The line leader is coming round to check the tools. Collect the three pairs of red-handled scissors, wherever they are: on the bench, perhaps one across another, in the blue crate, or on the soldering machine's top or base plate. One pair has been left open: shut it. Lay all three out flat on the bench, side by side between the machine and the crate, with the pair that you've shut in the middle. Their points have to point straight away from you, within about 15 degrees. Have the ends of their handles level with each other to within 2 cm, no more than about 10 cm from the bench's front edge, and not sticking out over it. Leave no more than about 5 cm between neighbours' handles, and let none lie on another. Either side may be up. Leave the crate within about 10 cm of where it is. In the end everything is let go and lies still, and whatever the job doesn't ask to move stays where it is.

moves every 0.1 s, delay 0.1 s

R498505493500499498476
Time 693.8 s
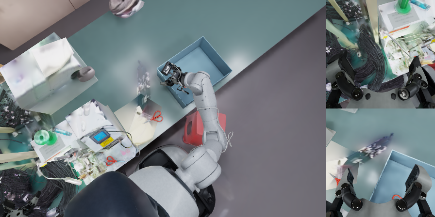C580 R501745344429558539549501587121e567728246 L342708190479558579596498527121e411714105

R497510486500498495476
R493521470500493487485
R490529458501490481500
R488534451501485475500
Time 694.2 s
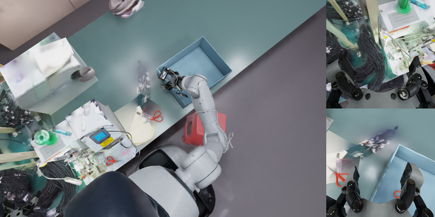C580 R499752336435567535543495590098e569728244 L342708190479558579596498527121e411714105

R488535448500481472500e521483510
R489534449499478471500e521476524
R493536449499475470500
R494535451498474473500
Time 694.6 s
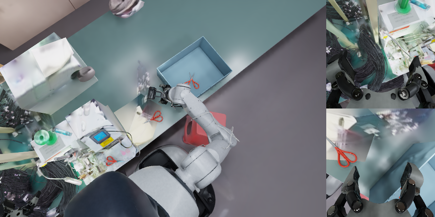C580 R495767315460589519512484598098e575722248 L342708190479558579596498527121e411714105

R493535452497475475500e492487533
R493535455496477479500e488490529
R498536458496478481500
R497533467497484487500
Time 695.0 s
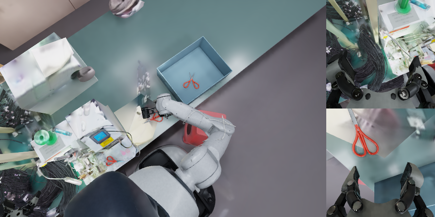C580 R493782295489599505473492596098e572719258 L342708190479558579596498527121e411714105

R494530473497489492500e487503509
R498521485497494495500e493496512
R501514497499496497500
R501506502
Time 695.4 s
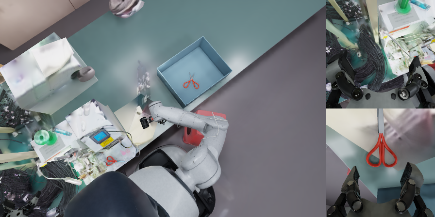C580 R492793286499600500459500591098e567720261 L342708190479558579596498527121e411714105

R500502500e499497504
Re500497504
hold
hold
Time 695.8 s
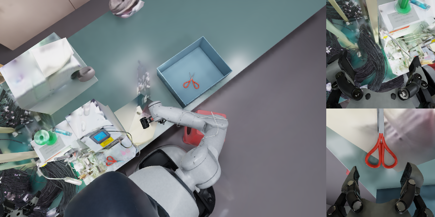C580 R492794286500600500458500591098e566720262 L342708190479558579596498527121e411714105

hold
R501507501
R502513502
R502512500e500493509
R501509498e500490513
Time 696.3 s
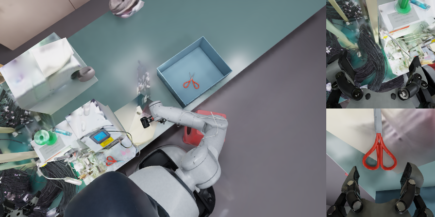C580 R492797286500600500459500591098e566719262 L342708190479558579596498527121e411714105

R502503503501499499477
R501501503500499499477
R500501501500500500472
R500501500500500500483e500491509
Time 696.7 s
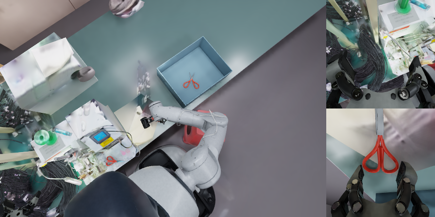C580 R493798287500600500458500591076e566717266 L342708190479558579596498527121e411714105

R500501499500500500487e501490511
R500500500500500500487
R500490500500500500487
R500479499
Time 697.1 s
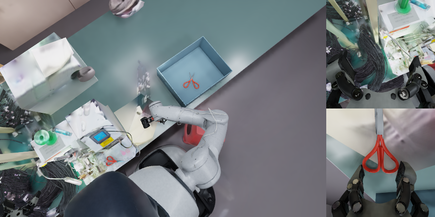C580 R493798287501600500458501591075e566714268 L342708190479558579596498527121e411714105

R499483501
R499493503e501491508
Re500493506
hold
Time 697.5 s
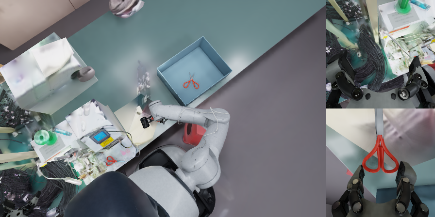C580 R493793286500600500459501591075e567712269 L342708190479558579596498527121e411714105

hold
hold
hold
hold
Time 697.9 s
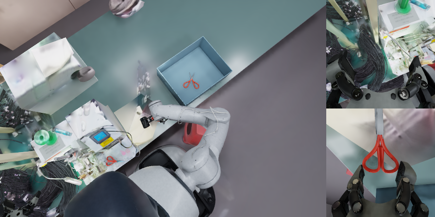C580 R493793287500600500458500591075e567712270 L342708190479558579596498527121e411714105

hold
hold
R502493500500502500490
R504487501500504500490
R513487505501518500490
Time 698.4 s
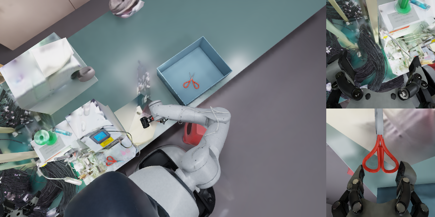C580 R493791286500600499460501592075e568710270 L342708190479558579596498527121e411714105

R521491507500532500490e518480502
R525496507500536499490e519479502
R525498508501537499490
R523500505500538500490
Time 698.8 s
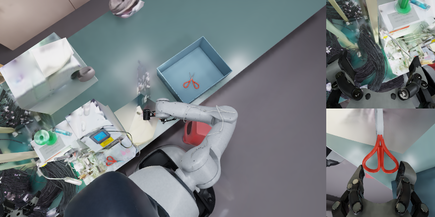C580 R500788289499600500506500600075e574704271 L342708190479558579596498527121e411714105

R523501505499538499490
R523504506499538499490
R523506506499538500490
R519515504499530499490
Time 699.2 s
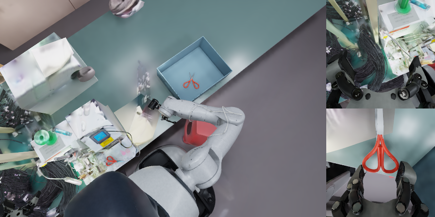C580 R508788290498600499560502580075e580701268 L342708190479558579596498527121e411714105

R513522503500522498490
R505521499499512500490
R502517498499503500490
R501511499
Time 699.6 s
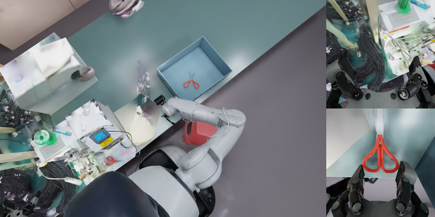C580 R512795292499600499579501562075e581702266 L342708190479558579596498527121e411714105

R500507499
R500503501
hold
R500501500500500500514
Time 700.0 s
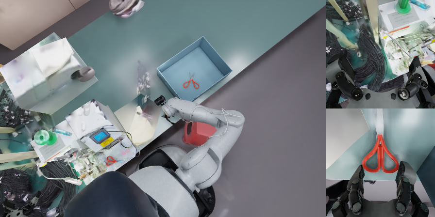C580 R513798291499600499579501562075e580704266 L342708190479558579596498527121e411714105

R500500500500500500514
R500500500500500500511
hold
hold
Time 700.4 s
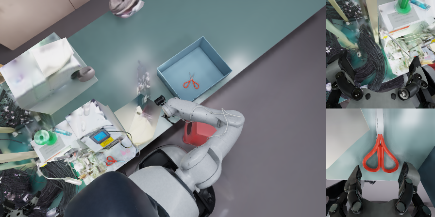C580 R513798291499600499579502562087e580703266 L342708190479558579596498527121e411714105

hold
R500491500
R500482500
R500460501500503499533
R501443501500506497533
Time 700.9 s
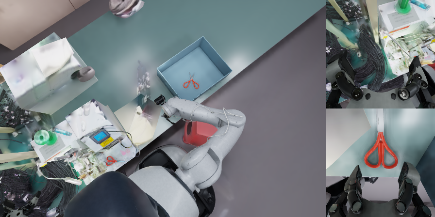C580 R513792291500600498580502560093e581701267 L342708190479558579596498527121e411714105

R500434509501510496521
R501432513500514495505
R502443533499519497500
R504456551499523499500
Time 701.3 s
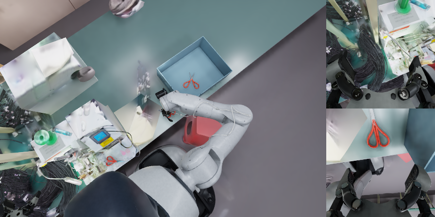C580 R514768294506600494589497545119e582691271 L342708190479558579596498527121e411714105

R513477563497529500500
R519491569496531501500
R530498562495528502500
R538498555495523502500
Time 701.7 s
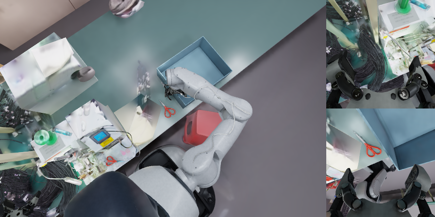C580 R520760317502599486600499507119e579685277 L342708190479558579596498527121e411714105

R549499547497514500500
R555499541500505500500
R552516533
R547534527
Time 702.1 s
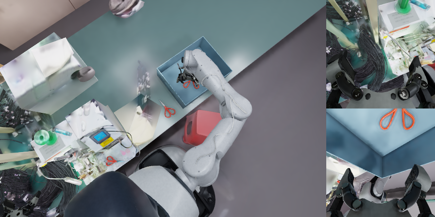C580 R540761336498599483600501493119e577684279 L342708190479558579596498527121e411714105

R527553513
R512562504
R502556497e475522508
R500547496e476518507
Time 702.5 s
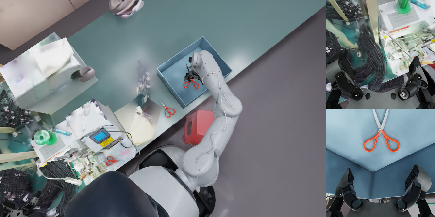C580 R551781342498599484600501492119e570691281 L342708190479558579596498527121e411714105

R500530499
R498518499
R499508500
R500503499
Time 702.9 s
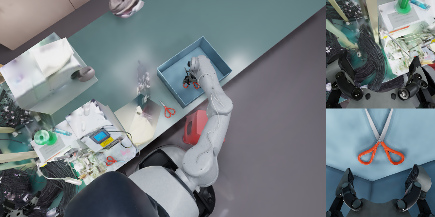C580 R551792341498599483600500491119e564696282 L342708190479558579596498527121e411714105

hold
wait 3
R500509500
R500519499499501500500
R499518498
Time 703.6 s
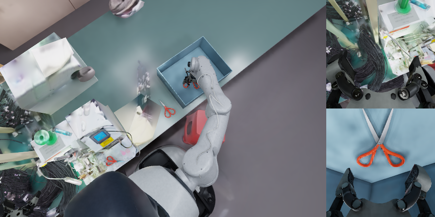C580 R551795341498599483600500491119e562697283 L342708190479558579596498527121e411714105

R498513500
R499505501501501500493
R499500500500501500493
R500497499500500500487
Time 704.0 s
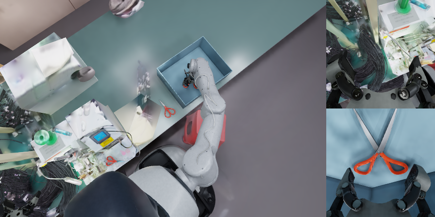C580 R551799341498598483599500490116e558700283 L342708190479558579596498527121e411714105

R500497499500500500490
R499497499500500500484
R500497498500500500489
R500497497500500500481
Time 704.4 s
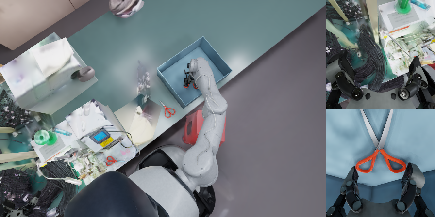C580 R550798341498598483599500490099e560699283 L342708190479558579596498527121e411714105

R502498497500500500486
R502498498500500500474
R502499497500500499481
R502500498500500499474
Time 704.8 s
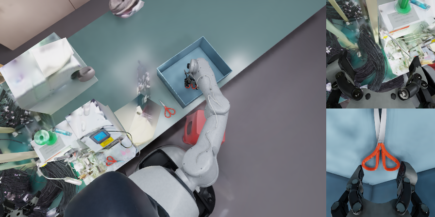C580 R550797340497598483599501490073e562698282 L342708190479558579596498527121e411714105

R503501499500500499483
R503501499500500499486
R503501499500500499486
R503490499500500499486
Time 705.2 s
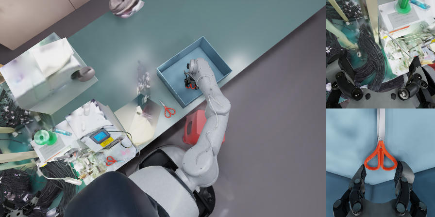C580 R550797340498599483599501490067e563698282 L342708190479558579596498527121e411714105

R503479499e514483500
R502484501e510486501
R502493503
R499498501
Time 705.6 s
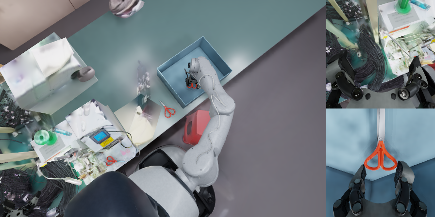C580 R551792339499598483599499490067e567694282 L342708190479558579596498527121e411714105

R497499501
R498499501
R498499501
hold
hold
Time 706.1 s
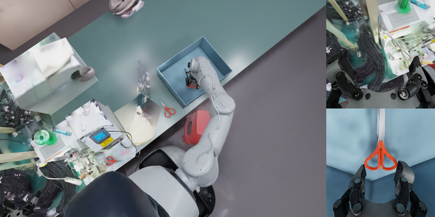C580 R551792339499599483599500490067e567693282 L342708190479558579596498527121e411714105

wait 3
R500491499
R500482500500499500490
R500461500500496499490
R500445499500493498490
R490439493500491497490
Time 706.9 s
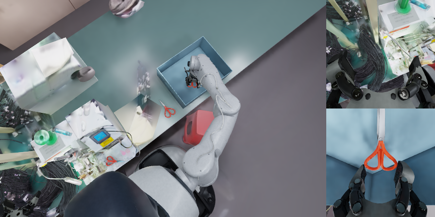C580 R550781338500598481600498494067e571689281 L342708190479558579596498527121e411714105

R482440486500490497490
R467453474500487498490
R461465467500486497490
R456478460499485497490
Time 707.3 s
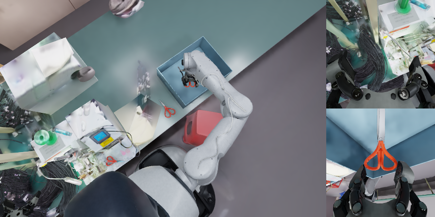C580 R540761330508598480599494508067e577679280 L342708190479558579596498527121e411714105

R452481458500485498490
R451491456499484500490
R452500455499484501490
R456513453499484502490
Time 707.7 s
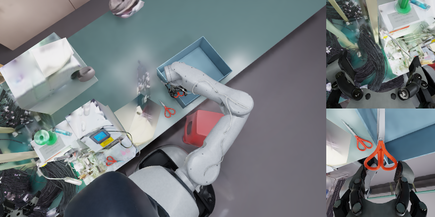C580 R521756313514597481596492528067e575674282 L342708190479558579596498527121e411714105

R460523451499484502490
R466532452499485503490
R469538452499486504490e478511510
R473543453499487503490e476515510
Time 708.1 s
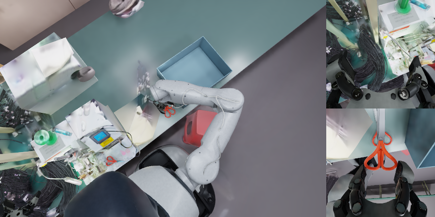C580 R505766294513598484588496547067e568677286 L342708190479558579596498527121e411714105

R475544455499487503490
R477544459498490503490
R481542464499492502490
R489536478500495501490
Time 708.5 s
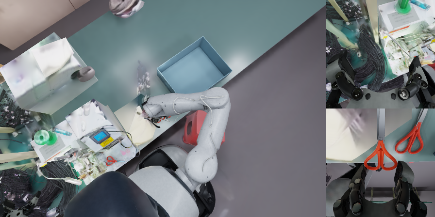C580 R495784279511598486580500560067e559685289 L342708190479558579596498527121e411714105

R495531487499497501490
R499525495
R500519497
R499511499
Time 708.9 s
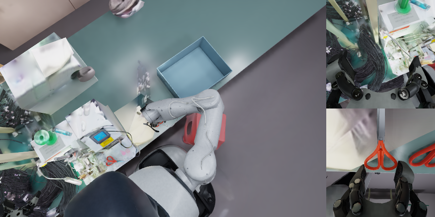C580 R493795274510599486577501563067e554692288 L342708190479558579596498527121e411714105

R499506500
R499502500
hold
R499500500500500500514
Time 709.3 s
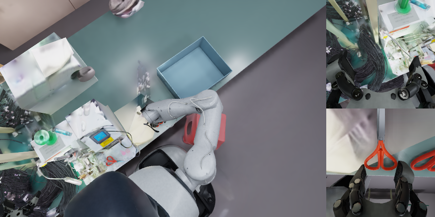C580 R493797274510598486577501563067e553693288 L342708190479558579596498527121e411714105

R499500500500500500514
R500500500500500500511
hold
hold
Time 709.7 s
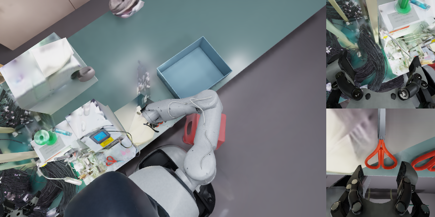C580 R493797274510598486577501563079e553693288 L342708190479558579596498527121e411714105

hold
R500491499
R499482498
R489474481498507504500
R480471464497515507500
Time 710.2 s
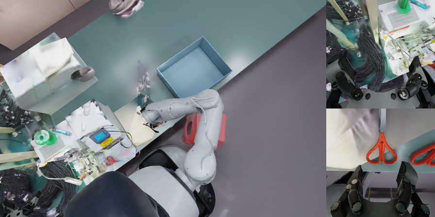C580 R492793272509598485579502561079e554691288 L342708190479558579596498527121e411714105

R476478448493523510500
R474485444490528511500
R474489440487535510500
R474490434484540508500
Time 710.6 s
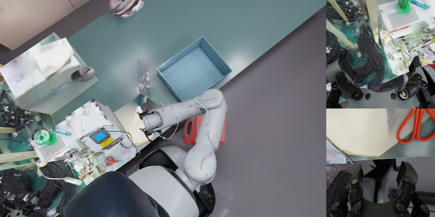C580 R481785254489596476593518531079e557691287 L342708190479558579596498527121e411714105

R476491432483541504500e508527485
R477492433483542500500e497526488
R472494436486541494500
R469495437487537490500
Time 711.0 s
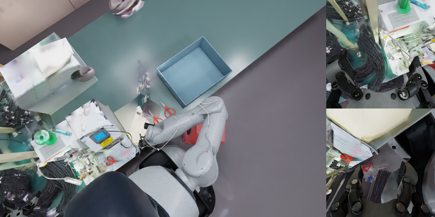C580 R469782232467590471592523470079e558703281 L342708190479558579596498527121e411714105

R455496447491535489500
R447498456495534487500
R438501469499532487500
R434503477501530487500
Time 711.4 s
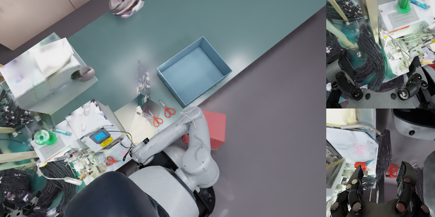C580 R452782216471594481564504423079e537721271 L342708190479558579596498527121e411714105

R433504486502526489500
R434504489503522492500
R443504495502513496500e441488477
R453503495501504499500e455483487
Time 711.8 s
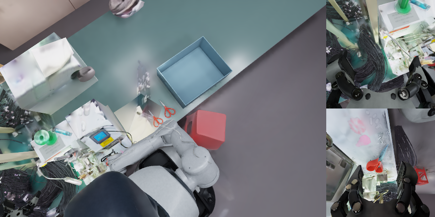C580 R427785212481598493532499405079e509727256 L342708190479558579596498527121e411714105

R469503502
R481501499
R492500499
R497499499e495494504
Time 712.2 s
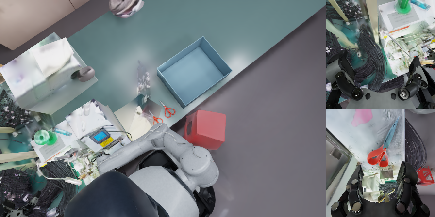C580 R416787212482598495530500405079e497723252 L342708190479558579596498527121e411714105

Re496495505
R499500502
hold
hold
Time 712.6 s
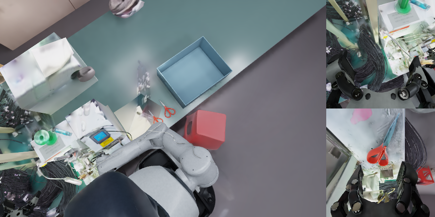C580 R415786211482598494530500405079e496722253 L342708190479558579596498527121e411714105

hold
R492507501
R484514502
R490510500
R497503498
R500508498e495494504
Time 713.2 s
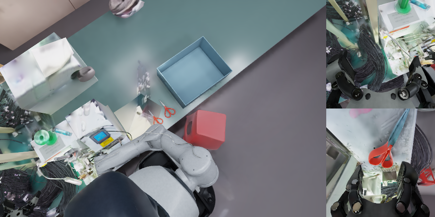C580 R411790212481598495530501405079e494721251 L342708190479558579596498527121e411714105

R500515499e496495503
R500514503
R501510500
R501506498499499500484
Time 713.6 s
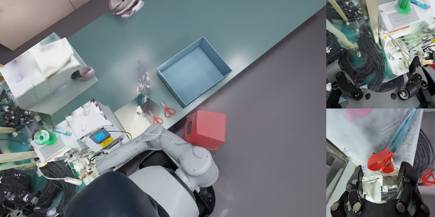C580 R411795212481598495530501405079e493720251 L342708190479558579596498527121e411714105

R501503499499499500484
R501501500500500499475
R501501500500500499484e496494504
R500501499500500500489e496494505
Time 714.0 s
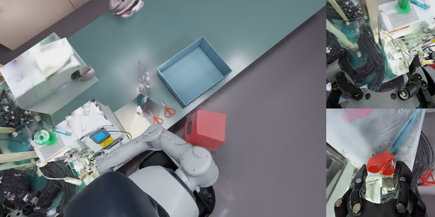C580 R411796212482598494531500405061e493720251 L342708190479558579596498527121e411714105

R500501500500499500489
R500490499500500500489
R500479499
R499483499
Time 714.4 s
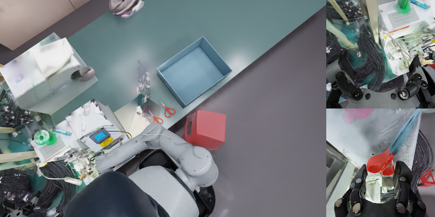C580 R412793212482598494531500405061e491718253 L342708190479558579596498527121e411714105

R499493500
hold
hold
hold
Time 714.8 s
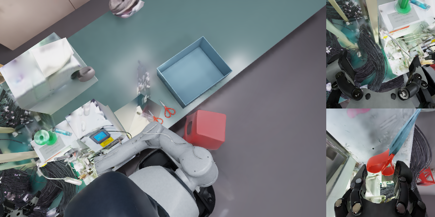C580 R411791212482598494531500405061e492717254 L342708190479558579596498527121e411714105

R503492501
R506484503
R521474510
R536467517
R546466523500495503490e534483549
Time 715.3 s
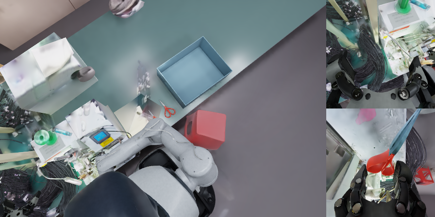C580 R418783214482598494531500405061e496716261 L342708190479558579596498527121e411714105

R549467524501491505490e539476552
R550470528505479510490
R549470525506469514490
R548473525508467515490
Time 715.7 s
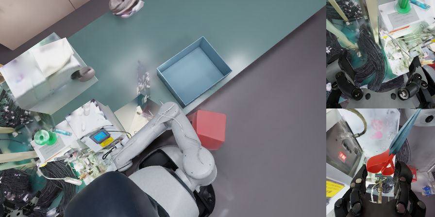C580 R437769222473596491552507415061e513707279 L342708190479558579596498527121e411714105

R546475524509466515490
R544479525511465512490
R542481529514466511490
R538486534515466507490
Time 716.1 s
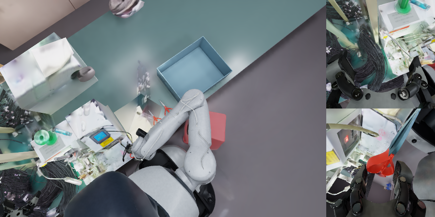C580 R454759230459590486584532457061e539694290 L342708190479558579596498527121e411714105

R537492537515466503490
R527502544515467499490
R521511547515468495490
R512523544514467491490
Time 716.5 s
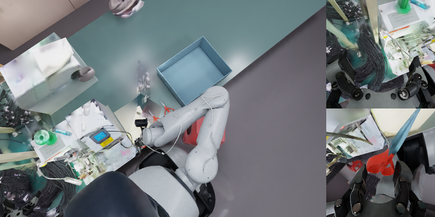C580 R467757244464592484591538514061e556681290 L342708190479558579596498527121e411714105

R510532538512467487490e462474514
R507542529510465483490e435471517
R505548524509465481490
R502549514505469482490
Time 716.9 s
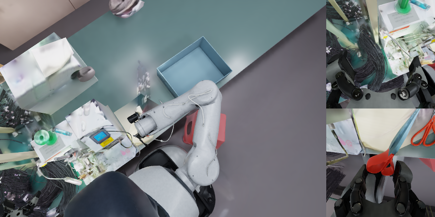C580 R472772257491598485577517561061e542673294 L342708190479558579596498527121e411714105

R501549507503473484490
R500541503502481489490
R501533500501488492490
R501524500500495496490
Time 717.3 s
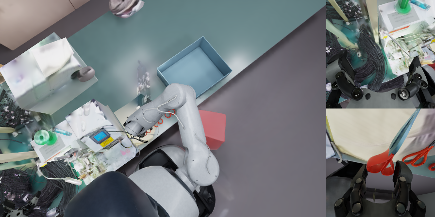C580 R472789259514598489554502584061e516673292 L342708190479558579596498527121e411714105

R501519500
R501512500e492504497
R501507500e492500497
R500503501
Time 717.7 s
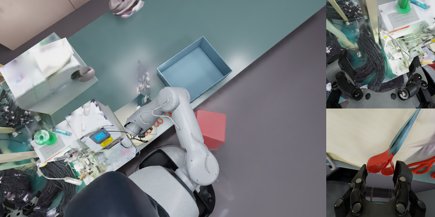C580 R472796259516598489552501585061e511676291 L342708190479558579596498527121e411714105

hold
R500500501501500500514
R500500501501500500514
R501500500500500499511
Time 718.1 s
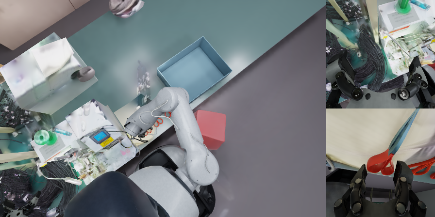C580 R472796259516598490552500585067e510676290 L342708190479558579596498527121e411714105

hold
hold
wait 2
R500493500
R500486500
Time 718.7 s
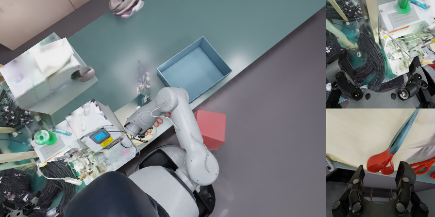C580 R472796259517598490552500585073e510675290 L342708190479558579596498527121e411714105

R501471505500500501529
R502459511500500501529
R503457523500500501518
R504460530
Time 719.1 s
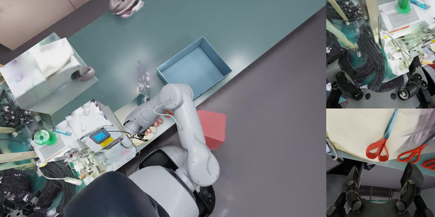C580 R474784262517598489552500586100e514667292 L342708190479558579596498527121e411714105

R506469531
R505476527
R504485518
R502490511
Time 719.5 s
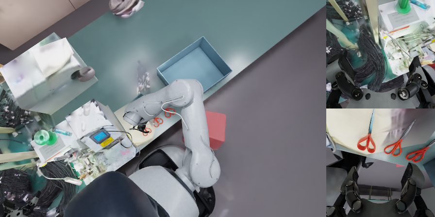C580 R476772273516598490552501586102e521656293 L342708190479558579596498527121e411714105

R502495505
R501499502
hold
hold
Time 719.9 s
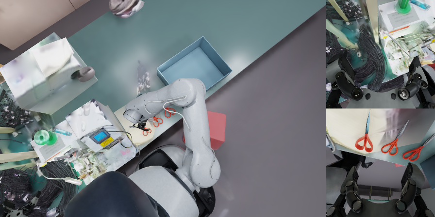C580 R476770275516598490552500585102e523655293 L342708190479558579596498527121e411714105

hold
hold
hold
hold
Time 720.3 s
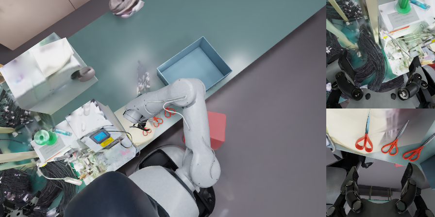C580 R476770275516598490552500585102e523655293 L342708190479558579596498527121e411714105

hold
hold
hold
hold
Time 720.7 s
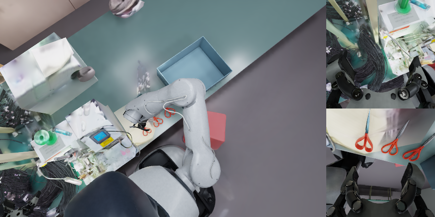C580 R476770275516598490552500585102e523655293 L342708190479558579596498527121e411714105

hold
hold
hold
hold
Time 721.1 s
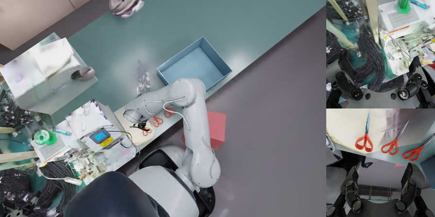C580 R476770275516598490552500585102e523655293 L342708190479558579596498527121e411714105

done
